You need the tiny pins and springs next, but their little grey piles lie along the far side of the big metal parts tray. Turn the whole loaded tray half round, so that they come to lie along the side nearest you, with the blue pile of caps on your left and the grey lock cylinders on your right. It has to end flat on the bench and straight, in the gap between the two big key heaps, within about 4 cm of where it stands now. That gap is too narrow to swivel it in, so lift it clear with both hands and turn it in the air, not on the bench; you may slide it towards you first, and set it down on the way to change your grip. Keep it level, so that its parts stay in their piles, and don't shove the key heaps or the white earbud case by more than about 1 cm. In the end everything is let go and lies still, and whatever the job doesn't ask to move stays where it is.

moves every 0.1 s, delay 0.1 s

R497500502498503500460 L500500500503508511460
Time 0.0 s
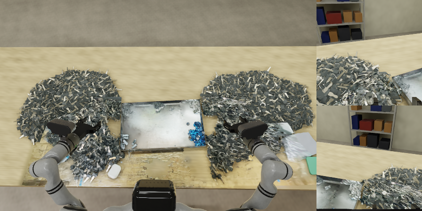C563 R577747360481557580597498524066e575736260 L419749362526558577595498469066e414737265

R493500504495507499460 L500500500507516522460
R487500506493509498468 L499500500510523531469
R486500507492511498487 L498500499511528537489e477492485
R485500506492512499500 L497500499511529539500e475490485
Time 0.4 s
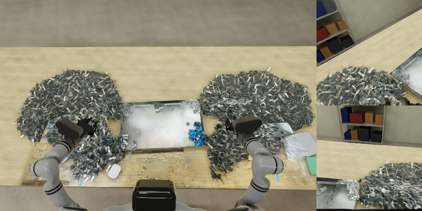C563 R574748362491564577599499513025e573736266 L420749363527558577577536447025e411736262

R484500506492513499500e494491530 L495500499512529540500
R483501505492513500500e496488530 L504499503507523526500
R487500505493513499500 L511498506500516513500
R487501503493513500500 L516496508499515510500
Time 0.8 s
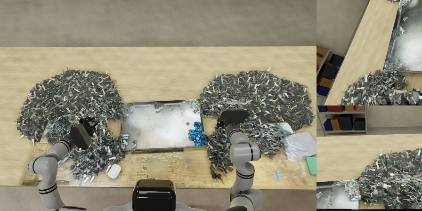C563 R568749364505573569600501492023e570732278 L421750363529560575530569434023e402732260

R483502502493513501500e490484529 L516497508499516510500
R482503501493513502500e493483526 L515499507499516510500
R487502501494513501500 L514499508499516510500
R486503499494514502500 L514500507499516510500
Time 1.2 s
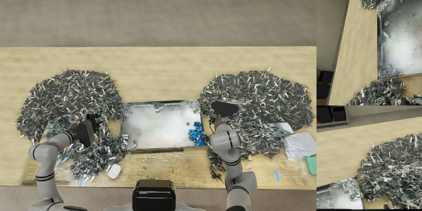C563 R562751364516580559596502472023e565727289 L427750366536565566504570429023e397727269

R482505497495514503500 L514501507499515510500
R482506496496514504500e490487516 L513502506498515510500
R484506496496514504500 L512503506499516510500
R485506495496514503500 L511503506499516510500
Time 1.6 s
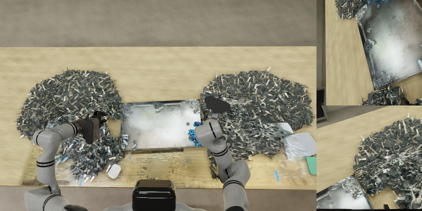C563 R555753363523584549587505451023e559722296 L433751368540572556478568430023e395720279

R483507494497514504500 L511505505498515509500
R483508492498514504500 L511505506499515509500
R483509490498514504500 L510506505499515510500
R482509489499514504500 L509507505499516510500
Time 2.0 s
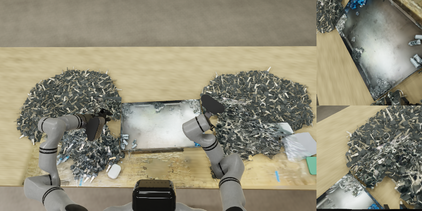C563 R549756361527588540574508433023e554719300 L438754369541579546453562436023e395714287

R482510489499514504500 L508507505499516510500
R483511487500514503500 L508509504499515510500
R483511486501515503500 L508510504499515509500
R483512485501514503500 L506511504499515509500
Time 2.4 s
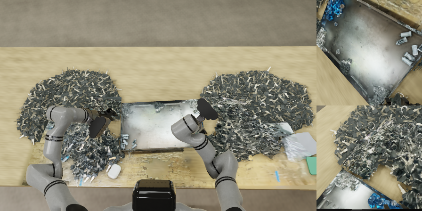C563 R543761356530589534556512418023e548718301 L441758371539585535432553449023e398709295

R483513485501514502500 L505511504499515510500
R484513483502515502500 L505513504499515510500
R484513482502514502500 L505514504498515510500
R484514481502514501500 L505516503498515510500
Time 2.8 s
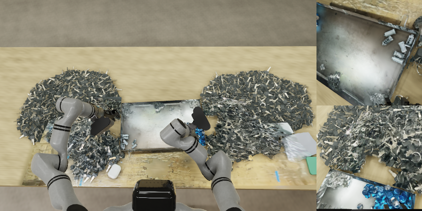C563 R536766350534589530535517408023e543719300 L443764372533591526415541466023e404704302

R485513482502513500500 L506514503499515509500
R490508488501508500500 L504509502500509505500
R492507490501506500500 L503507502500507504500
R492507490502507500500e497498501 L501510501499508505500
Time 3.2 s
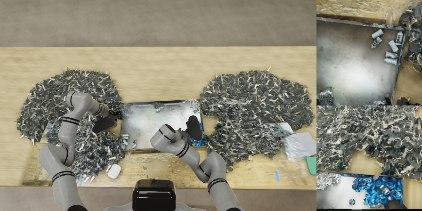C563 R531770344538589526519520404023e539720298 L444769372527594519407531481023e410701307

R492507490502506499500e497496502 L502509501499507505500
R495505493501505499500 L503507501500505504500
R496503495501504500500 L502506501500504503500
R495504495501503500500 L501505500500504502500
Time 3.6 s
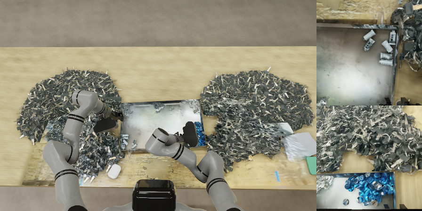C563 R529772341541588525510523403023e538719299 L444773373523596516404525489023e413700309

R496504495501503500500e501495505 L500505500500504502500
R496504495501503500500e502492507 L500505500500504502500
R498502497501503499500 L501505501499504503500
R498501498 L501504501500503502500
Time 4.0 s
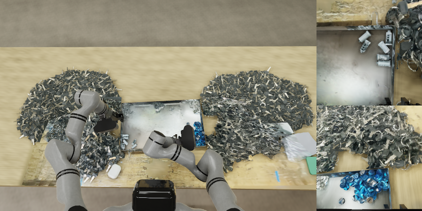C563 R527774339542587524505524403023e537718299 L444775373521597515403522494023e415699310

R498501499 L502501501
Re502496504
Re502496504
R500499502
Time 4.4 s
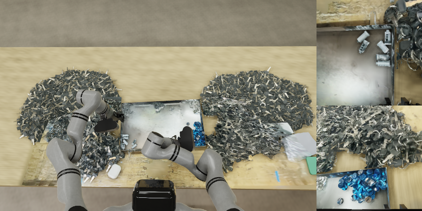C563 R527775338543587523504524403023e537717300 L445775373520597515402521496023e416699310

hold
hold
hold
hold
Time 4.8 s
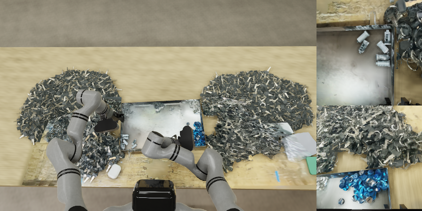C563 R527774338543587524504524403023e537717300 L444775373520597515402521496023e416699310

hold
hold
hold
R501502501 L500502500
R502505502 L500505501
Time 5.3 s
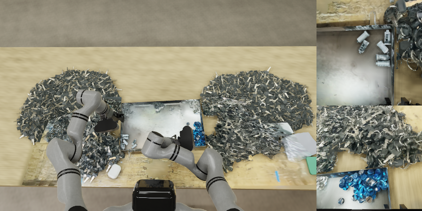C563 R527775338543587524504524403023e537717300 L444775373520597515402521496023e416699310

R503507502 L500507502
R503507502e507493507 L500506502501500500500
R502506501e508490509 L501504502
R503504503 L500505501
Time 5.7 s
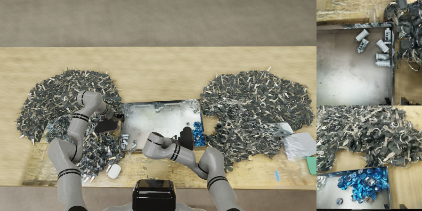C563 R527777339543587524504524403023e539716301 L445778373520597516402521496023e417700310

R503504502 L501506501
R504506501 L501506501
R504507501e507493506 L502506502
R504507502e508490508 L502506502
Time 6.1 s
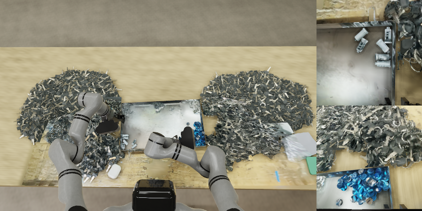C563 R528779339543587524504524403023e541715302 L445780374520597516402521496023e417701310

R504505503 L502505502
R504505502 L502505501
R504506501 L502506502
R504506502e505492506 L502506502
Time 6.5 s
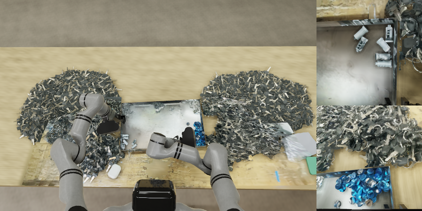C563 R529782340543587524504524403023e543713304 L445783374520597516402521496023e418702310

R503505502e505490507 L502505501
R503502502 L502503501
R502503501 L501503501
R502504500 L501503501
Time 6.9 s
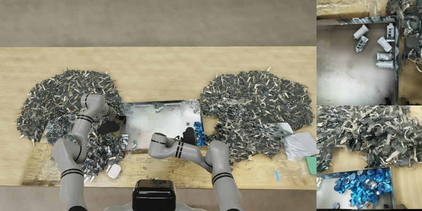C563 R531784341543587524504524403023e544711305 L446785374520597516402521496023e420702311

R502504501 L501503501
R502503501e502494504 L501502501
R502504501e503493504 L501503501
R500500500 L500500500
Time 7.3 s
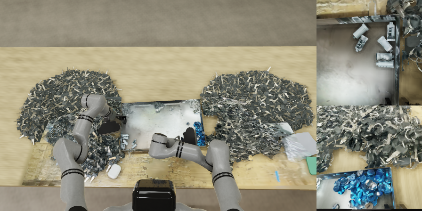C563 R531784341543587524504525403022e545710306 L446785375520597516402521496023e420702311

R500500500
hold
hold
R501502500500500500490 L500502500500500500490
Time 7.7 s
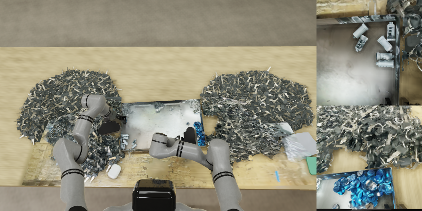C563 R531784341543587524504524403021e545709307 L446785375520597516402521497022e420702311

R501503501500500500490 L500503500500500500490
R502503501500500500490 L501503501500500500489
R501502500500500500495 L501502501500500500495
R501502500500500500490 L502502501500500500491
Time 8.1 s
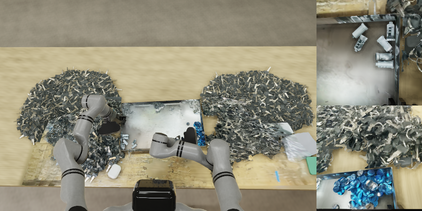C563 R532785342543587524504525403009e545710306 L446786375520597516402521496009e421702311

R501502500500500500493 L501501501500500500494
hold
hold
hold
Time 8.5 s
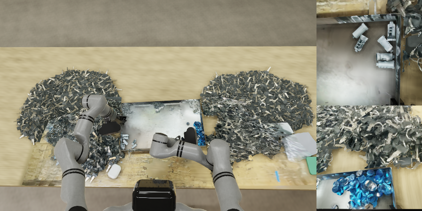C563 R532785341543587524504524403004e546709306 L446787375520597515402521496004e421702311

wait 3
R501495500 L501494501
R501489500 L501488501
R501477501 L501476502
R501469503 L501468504
R504465507502498499498 L502463500502498499498
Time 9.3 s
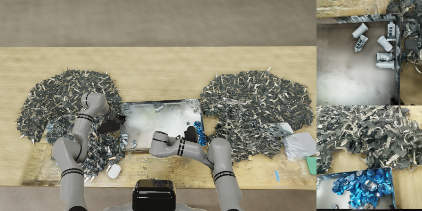C563 R532780340543587523504523403004e547707308 L446782374519597514402520496003e419701311

R507464509502495499498 L502463495501496499498
R512474514501491500498e520479509 L503474486501492499498
R516484518501488500498e527480507 L505484479501488499498
R518492524502485500498 L508493472501485499498
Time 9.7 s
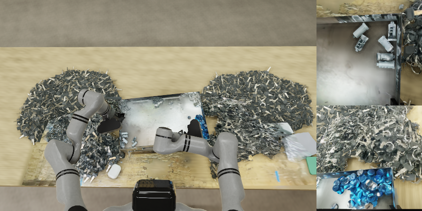C563 R535769344541587527515523404003e552701310 L446770369518597517403520486004e414701309

R519497528502484500498 L509497470501483499498
R518498530502484500498 L513499470501483499498
R517498531502484501498 L515499471501483499498
R514497534502483501498 L517499473501484499498
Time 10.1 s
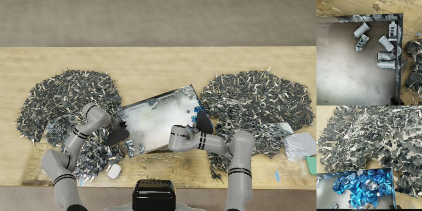C563 R541768354533587537539524411003e565697310 L449769356513597521410520462004e409709303

R512497535502483501498 L518499474501484499498
R508497536502483501498 L519499476502483500498
R506498536502484501498 L520499478501483500498
R503498536502484501498 L521499480501483500498
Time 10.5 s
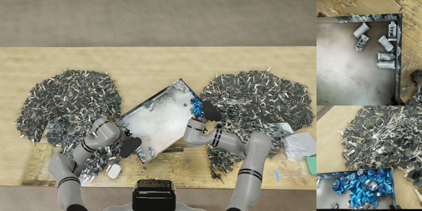C563 R545768367521587545561524425003e575693307 L456769345507597524423521439004e414715301

R501497537502484501498 L523498481501484500498e519502507
R498496536501484501498 L525498482502484500498e521498509
R495496535501484501498 L524497483502484500498
R492496533502484501498e498504500 L525497483502484500498
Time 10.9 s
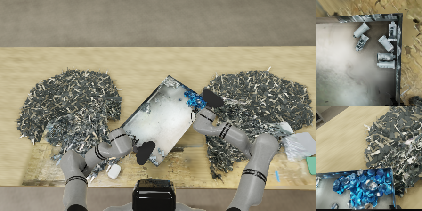C563 R544769380508587549578524443003e578692306 L464770336500597526442521421004e423717302

R490496531502483501498e495505501 L526497482501483500498
R489504525501484501498 L527503480500484501498e531495507
R488509521501485501498 L528509480501484501498e528494505
R491506514501491502498 L517506488501491501498
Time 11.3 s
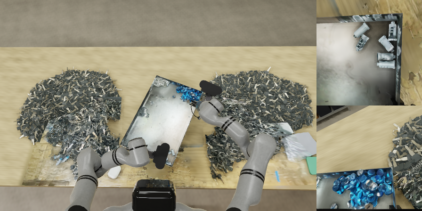C563 R541770391495587550591525465003e576693307 L475771328493596525464521409004e436718303

R490507510501492502498 L517508488501492501498
R487510511501488501498 L521513484501487500498
R488511508501489501498 L521512483500489500498e520496500
R487510506501491502498 L519511484500490501498e518492503
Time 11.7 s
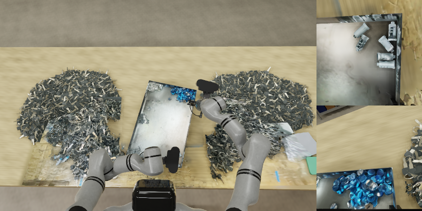C563 R537775395487587548595525481003e573696308 L483775321489596524479522405004e446719302

R487508506501491502498 L518509486500491501498
R489506504501493502498 L515507488500493501498
R489504503501494502498 L512506490501495501498
R490503503501495502498 L510506491501495500498e510491504
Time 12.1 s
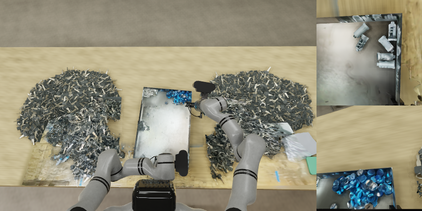C563 R534779395480587546596525493003e570698308 L489779315485596523491521403004e453717301

R493501502501497501498 L507503494500497500498e504487509
R495502504 L501504500
R496504505 L499507503
R496505504 L498507502
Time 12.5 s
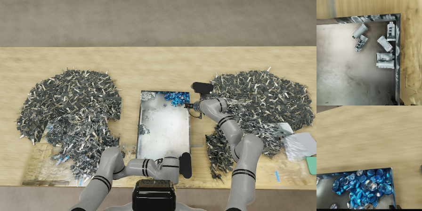C563 R533781395479587545597526497003e568699308 L492782313484596522495521402004e455715302

R496504504 L498506502e496489509
R497504503 L499506501e497485511
R497502504 L498504503
R497502504 L498504502
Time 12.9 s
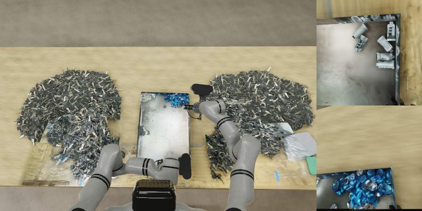C563 R532784395479587545597525497003e567701308 L492785313484596522495521402004e453712304

R497503504 L499505502
R497501504 L499503502e499490507
R500500500500500500498 L500500500
L500500500
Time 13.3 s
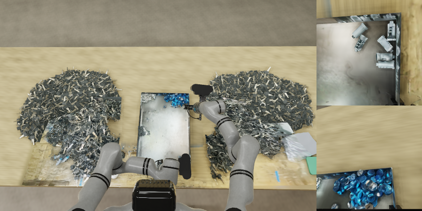C563 R532785396478586545597525498004e566701308 L492787314484596522495522403004e453711305

hold
hold
hold
R500499499500500500514 L500498500500500500514
R501497499500500500506 L500497499500500500507
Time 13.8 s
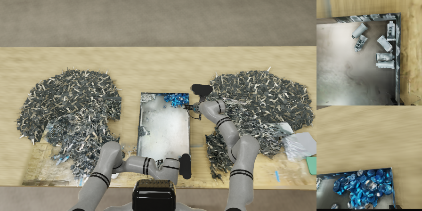C563 R532785396478586545597525497005e566701308 L492787313484596522495522403005e454710306

R502495497500499500508 L501494499500500500508
R504494495 L501492498e502483509
R505489493500500499511 L502487498500500500511e503477511
R506484491500500499509 L502481500501501500509
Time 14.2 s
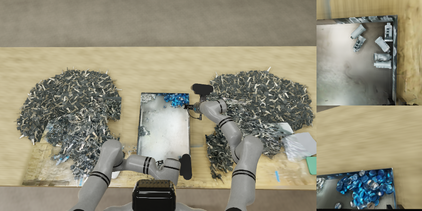C563 R532782394477586546596527498014e570700307 L492784312484596522496521402015e454707307

R508482490500500499506 L503479499501500500506
R509482490 L502479497
R503489484498494497500 L495487500499496498500e493483509
R498496478496489496500 L488494504498492496500e480485511
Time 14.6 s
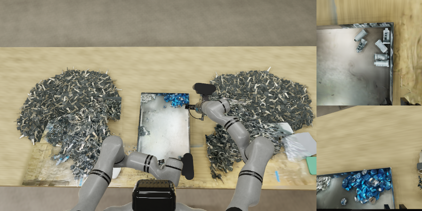C563 R533775390477586545597526499021e576697306 L493777311485596521497521402022e455702309

R492499470494487495500 L479495511497488495500
R489498466494485494500 L475496511496486494500
R493498479497490496500 L483497508498490496500
R493499480497490496500 L483497510498490496500
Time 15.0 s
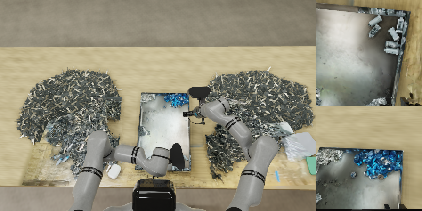C563 R529774379475591534597521515021e578694306 L486775314489598515513517402022e444699313

R490499471495485494500 L478497512497488493500
R490499478496489496500 L480498511499490496500
R490498480497490496500 L481498512499490496500
R489499471496486493500 L480497516498488493500
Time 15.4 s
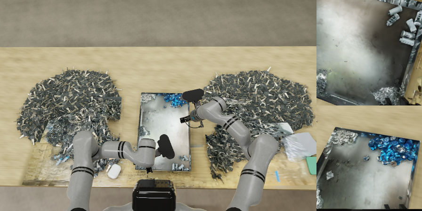C563 R525773370476594526594516529021e577693307 L480775317494599511528512405022e432700313

R490499479497489495500e493501503 L481498514499490496500
R490499480497489495500e491502503 L483498515499490496500
R487501471496486493500 L482497520499487493500
R488500477497489495500 L483499517500489495500
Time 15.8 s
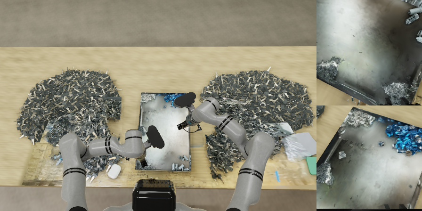C563 R521773361480596517589511544021e574692308 L474774324501600508543507410022e422700312

R489500478498489495500 L485499517500489495500
R488500472497486493500 L486498524500487493500
R488500479498489495500 L486499519500490496500
R488501479499489494500 L489499520500489495500
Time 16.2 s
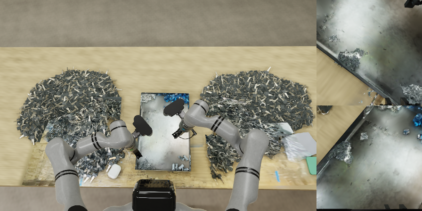C563 R516772351485598510581507558021e570690310 L468773332507599508557503418022e412701308

R488501471498485492500 L491498529501486492500
R488500478498489495500 L490499522501490496500
R490501480499490494500 L493500522501490496500e497506496
R489502474499486492500 L495500530502486493500e498508495
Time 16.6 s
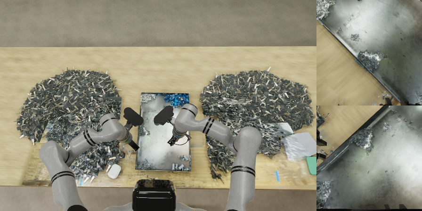C563 R511772343492599506572502570021e564689312 L465773341514599510570498428022e408701306

R488501479499489495500 L496501522501490495500
R490501481500490494500 L499501522501491495500
R491502476500487492500 L501500531502487493500
R490502479500488494500e481505501 L500499526502490495500
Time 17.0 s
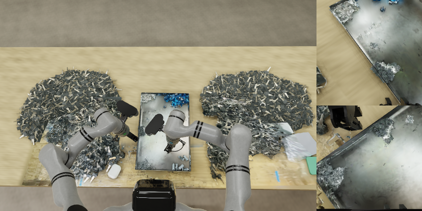C563 R507773334500600504560497580021e557688313 L464773352520597515580493441022e408703305

R492502481500489494500e481506500 L502500525502490496500
R491503479501488493500 L504500532504487494500
R491502481500489495500 L503500526503490495500
R492502483501489494500 L503501525503490496500
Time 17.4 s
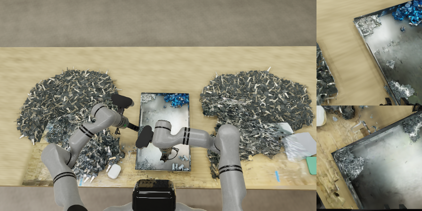C563 R503773326507600505546492588021e549689314 L465774364524595522589488455022e410704306

R493503481502488492500 L505501533504487495500
R492502482501489494500 L505500527503490496500
R494502484502489495500 L505500526503490496500
R495503484503488494500 L506500531504488495500
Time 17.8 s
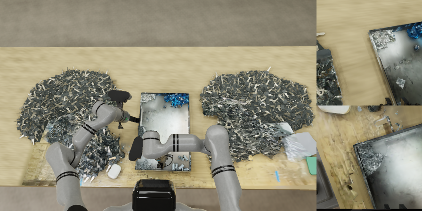C563 R500774320515599508532487594021e540689313 L466774375525592529594484470022e414705307

R495503486502490494500 L505500526504490496500
R497502489502492495500 L504500520504492497500e511506501
R499502491502492496500 L502500519503492497500
R498502491502492496500 L502502517503492497500
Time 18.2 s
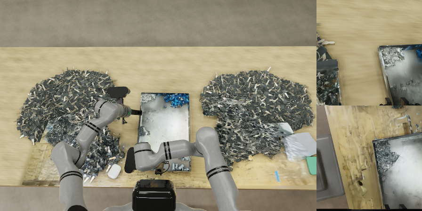C563 R499775315520597513519483597021e534689312 L467775385525589538596480483022e418707308

R499502494502494497500 L502500514503494498500
R499501495501495497500 L502500511502496499500
R500501497501497498500 L501499507
R500501497501498499500 L502499506501498499500
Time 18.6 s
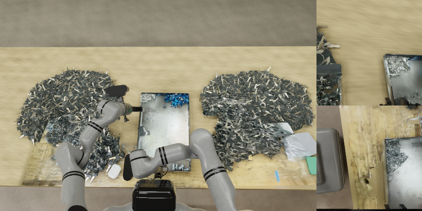C563 R498775312523596516511481598021e530689311 L467775390524587542597478490022e420707308

R501501498501497498500 L501499507501497499500
R500501498501497498500 L500500508501497499500
R500501497501497498500 L501499508502497499500
R501501497501497498500 L500499508502496499500
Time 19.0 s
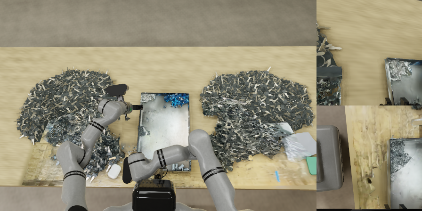C563 R498776311524595518507480598021e528689310 L467775392523586544597477494022e421707308

R501501498501497499500 L501499505
Re497495500
Re497494500
hold
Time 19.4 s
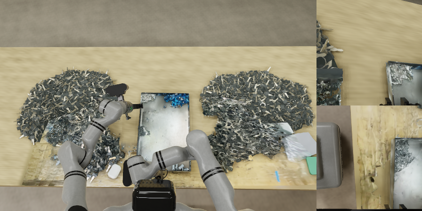C563 R498776310525595519504480598021e527689310 L468775394523586546597476496022e422708308

hold
hold
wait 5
R501507503 L503508505
R503514504 L506515508
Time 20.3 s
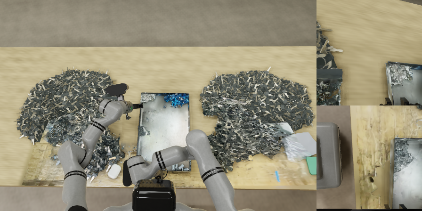C563 R498776311525595519504479598021e527688310 L468776395523586546597476497022e423707309

R503513502 L508512505
R502511500 L508509505
R502511501 L505510506
R502510501 L504509504
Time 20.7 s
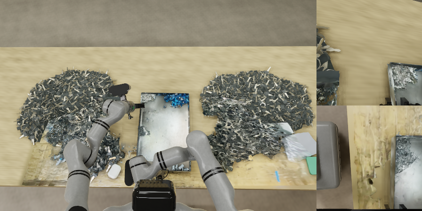C563 R499781312525595520504479598021e528690310 L469781397522586546597476497022e427707310

R501507500 L504505502
R501506500500500500493 L503504502500501499493
R502506501500500500493e498497500 L503505503500501499493
R501506500500500500495e498496500 L503505502500500500495
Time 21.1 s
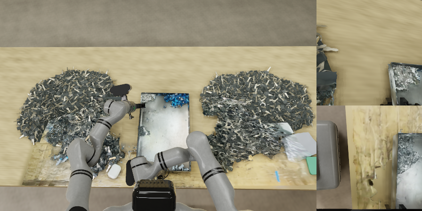C563 R500784312525595519504479598018e529692310 L470784399523586546597476496018e430707310

R500504502500500500493 L504504502500500500493
R501505502500500500493 L503504502500500500494
R501504500500500500488 L502503502500500500488
R501503499500500500492 L502502501500501500492
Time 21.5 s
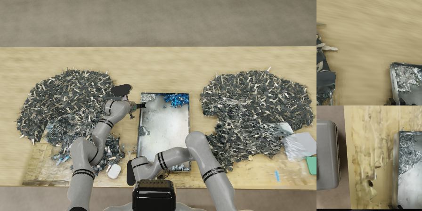C563 R501786313525595519504479598006e528691310 L470785400523586546597476497006e433706311

hold
hold
hold
hold
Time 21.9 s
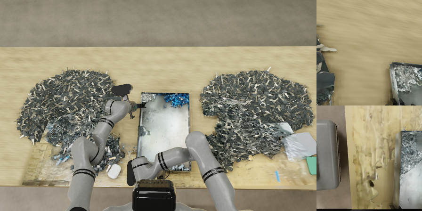C563 R501786313525595519504479598003e529691310 L471786400522586546597477496004e434706311

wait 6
R500495501 L502494500
R500489501 L502488500
R504481505500498500498 L498480501500497499498
R509477510501496500498 L495475504501495499498
R516479517501491500498 L489478503501491499498
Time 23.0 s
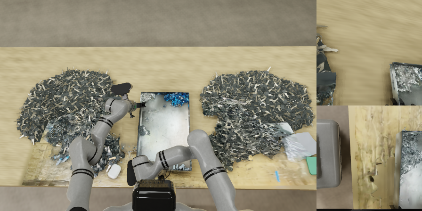C563 R502781312524595519502480598003e531688311 L470781399521586546597477499004e431705311

R521483521501488500498 L485481502501487499498
R525484524501487500498 L483482499501486499498
R526483525502486500498 L485481498502486499498
R520486520502489500498 L489485498502489500498
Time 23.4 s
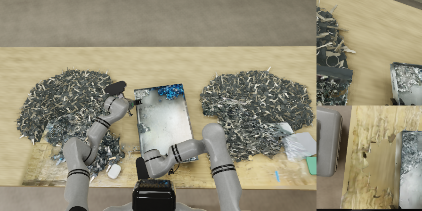C563 R511775319521595523484481597003e542682314 L464775398513586549596476517004e427705311

R519486520501489501498 L489484495501489500497
R522484522501486501498 L486482490501486500498
R518487518502491501498 L491484493502490500498
R520493518502490501498 L494492489502489500498
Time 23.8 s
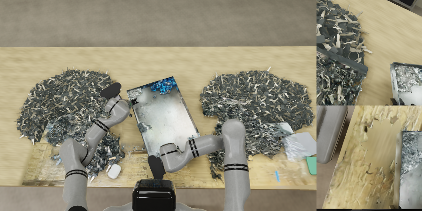C563 R520769325517595527466480592003e556677314 L459769395504586551591476534004e424706310

R524497521501484501498 L491497483501485500498
R519498516501490500498e531501494 L496498489501491500497
R518498516501491501498e531501491 L498497486501490500497
R522499520501485501498 L496497478501484500498
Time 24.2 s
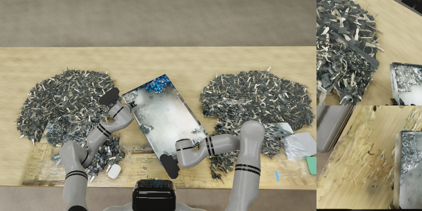C563 R528768331512595529450480584003e569675311 L456768388495586551583476550004e424708308

R527499524501483501498 L498498472501483500497
R526498525502483500498 L500498471502484500497
R524498526502484501498 L502498471502483500497
R522498527501484501498 L503498470501483500497
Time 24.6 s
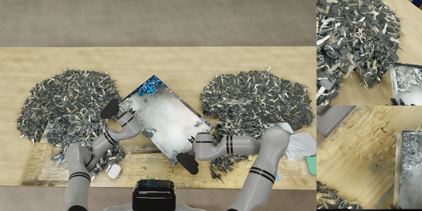C563 R538769339504595532429480568003e583673304 L454768376482586548567475570004e427712307

R518498528501484501498 L504497471501483500497
R516498529501484501498 L505497472502483500497e517497503
R513498530501484501498 L507497472502483501497e518494505
R510498531501484501498 L507495474501484501497
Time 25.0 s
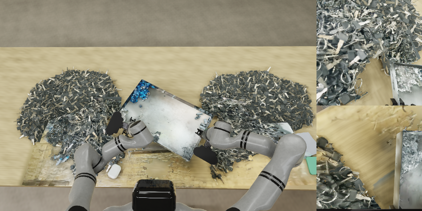C563 R546769350495595532414480547003e591671298 L454769363470586542546475585004e435714306

R507498533501484501498e503512499 L509496475501483501497
R504498534501484502498e499516503 L510497475501482501497
R501501532500484502498 L510497476501482501498e525491502
R498501534500484501498 L511497477501482501498e523488503
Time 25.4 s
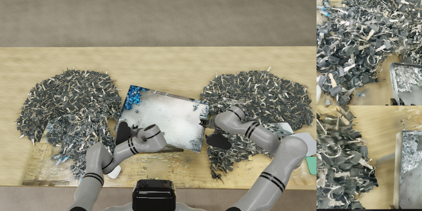C563 R549768363486594531405479522003e592675298 L458768351460585533523475594004e445713306

R495501531499485501498 L510497482501485501498
R493502528499487501498 L509499485501486501498
R493508520500491501498 L506505489500489501498
R493512515500494501498 L504509493501492502498e510492501
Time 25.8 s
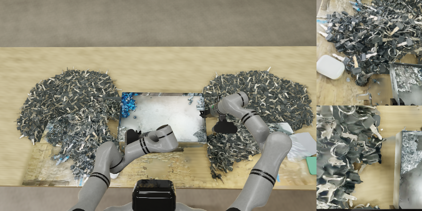C563 R549769375480594527402479501003e584681304 L463769344454586523502474597004e454710306

R496520508500497501498 L501517497501496502498e503496502
R496523503 L497519501
R496517501 L496515502
R498514501 L498513501
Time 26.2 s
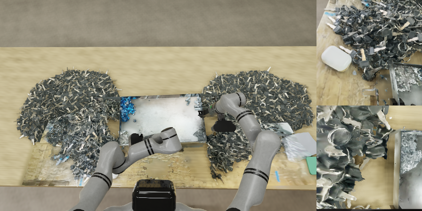C563 R548777378479594526402479497003e579687307 L464776342452585521497474597004e456709305

R498513502 L498512502
R498512501 L498511501e498499502
R497509501 L498508501e497497503
R497505501 L497503503
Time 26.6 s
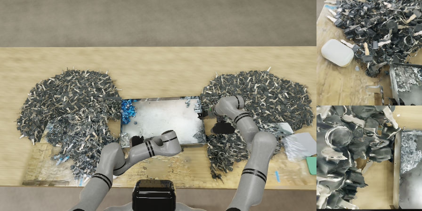C563 R548782378479594526402479497003e578690307 L464782342452585521497474597004e456710305

R497504502 L497502503
R498505502 L498504502
R498506501 L498505502
R498506501 L498504502
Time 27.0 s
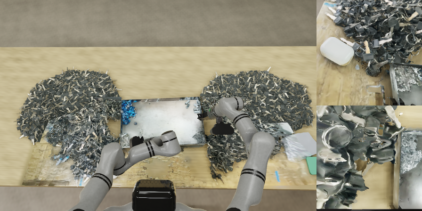C563 R548784378479594526402479497003e577691307 L464784342452585521497474597004e456710305

R497505502 L498504502
R498503501 L498502502e498497503
R498501501 L498500502e497496503
R498501501 L498500502
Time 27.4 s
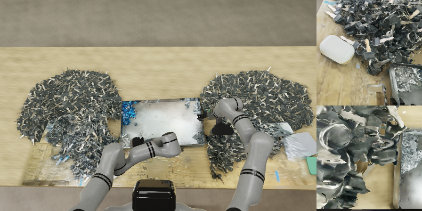C563 R548786378479594526402479497003e577692307 L464785342451585522497474596005e457710305

R498501501 L498500502
R498500501 L498500502
R498500501 L498500502
R498500501 L498500502
R498500501 L498500502
R499499500500500500514 L499498501500500500514
R500497499500500500507 L500497501500500500506
R501494498500499500508 L502494499500500500507
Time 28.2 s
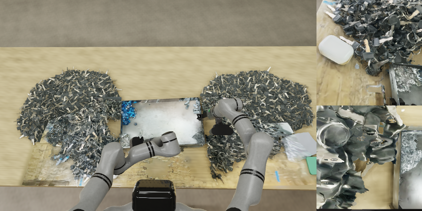C563 R547785378478594526402478497008e577692307 L463785343451584522497474596009e456710305

R505492498 L504492498
R506487496499500499511 L508487497500500500511
R508483495499501499509 L510482496500500500509
R509477495500500499506 L513477495499501500506
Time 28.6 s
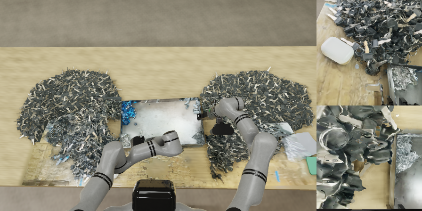C563 R547782377477594526403477497018e579690306 L465781342451584522497473596019e458708305

R511473493 L515474495
R510483495 L510483497
R507494499 L503494498e501493503
R504500498
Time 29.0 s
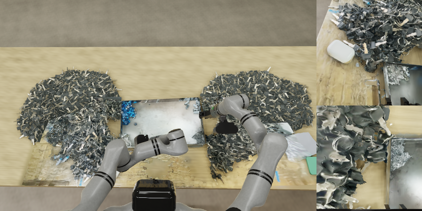C563 R549774376477594526403477496021e584685304 L469774340451584522497474596022e461704306

R504501498
R503501498
R504500499
R503500499
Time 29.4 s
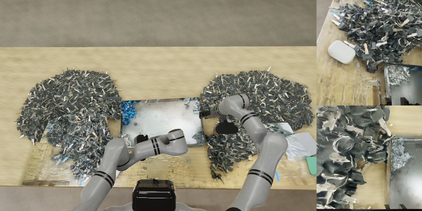C563 R549774376477594526403478497021e584685304 L469774340451585522497474596022e461703307

R502500500
hold
hold
hold
R503488499500500500540 L492489507499503498540
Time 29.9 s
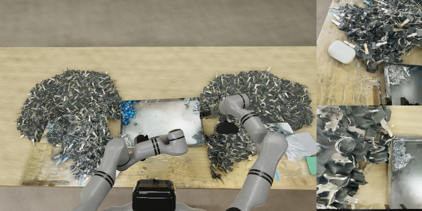C563 R550774376478594526402478497021e584684304 L469774340451585521497474597022e460703307

R505477497500500500540 L484479514498507497540
R508468497500500500533 L471473519498509496532
R511465496500500500514 L466471519497512494512
R514468495501501500505 L460472517496513494500
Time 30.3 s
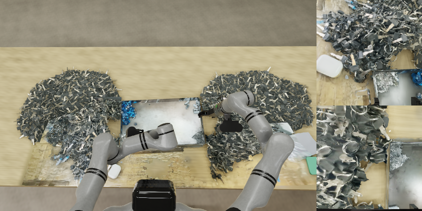C563 R553765374478594525402478496063e587679303 L464765345459588525510477597064e448700312

R515473494 L459475515496513494500e438476507
R516479493 L461480512496512495500e442474502
R514483494 L464482511496511496500
R510489495 L474487507497507496500
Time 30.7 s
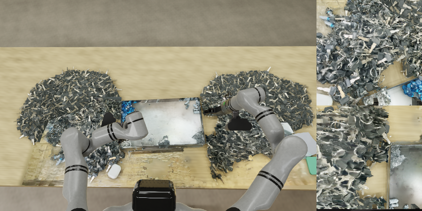C563 R558755371479594526402479497065e591673299 L449756351471592526529483594065e426692315

R509491495 L478490504498506497500
R508492495 L481492503498507497500
R508493496e505501496 L481493503498505497500e474484492
R506495497e504502497 L485495503498504498500e479483493
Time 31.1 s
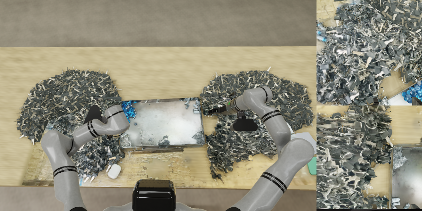C563 R561751369479594526402479497065e593671297 L441752353478594525539485591065e414688313

R506498497 L487494503499503499500
R504498497 L490496502499502499500
R503497498 L492497501499502499500
R503498498 L493498501499502498500
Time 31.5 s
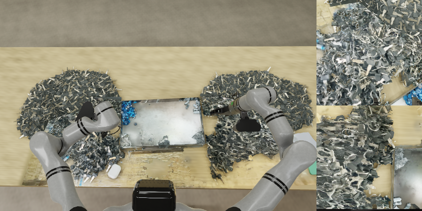C563 R564750368479594526402479497065e595671295 L436750354481595524544487589065e408684311

R503498499 L493498501499502498500
R502498498 L493498501499502499500
R502498498 L494498501
L497499501
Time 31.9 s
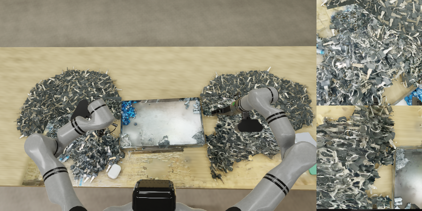C563 R565749367479594526402479497065e595671295 L434749354483596523547487587065e405683309

Le497495499
Le498495499
hold
hold
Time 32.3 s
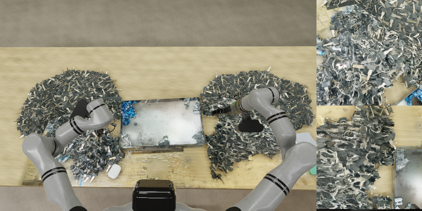C563 R565749367479594526402479497065e596671294 L433749354483596523547488587065e404682309

hold
hold
hold
hold
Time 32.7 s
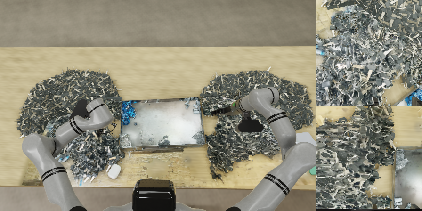C563 R565749367479594526402479497065e596671294 L433749354483596523547487588065e404682309

hold
hold
hold
hold
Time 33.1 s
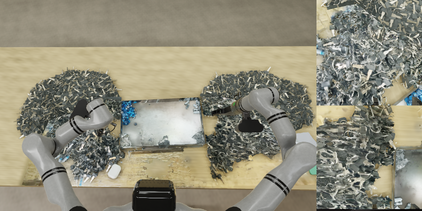C563 R565749367479594526402479497065e596671294 L433749355483596523547487588065e404682309

hold
hold
hold
hold
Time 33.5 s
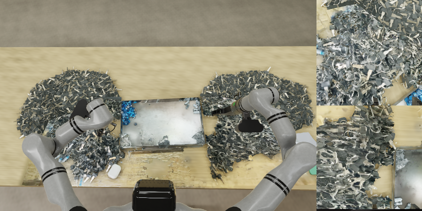C563 R565749367479594526402479497065e596671294 L433749355483596523547487588065e404682309

done
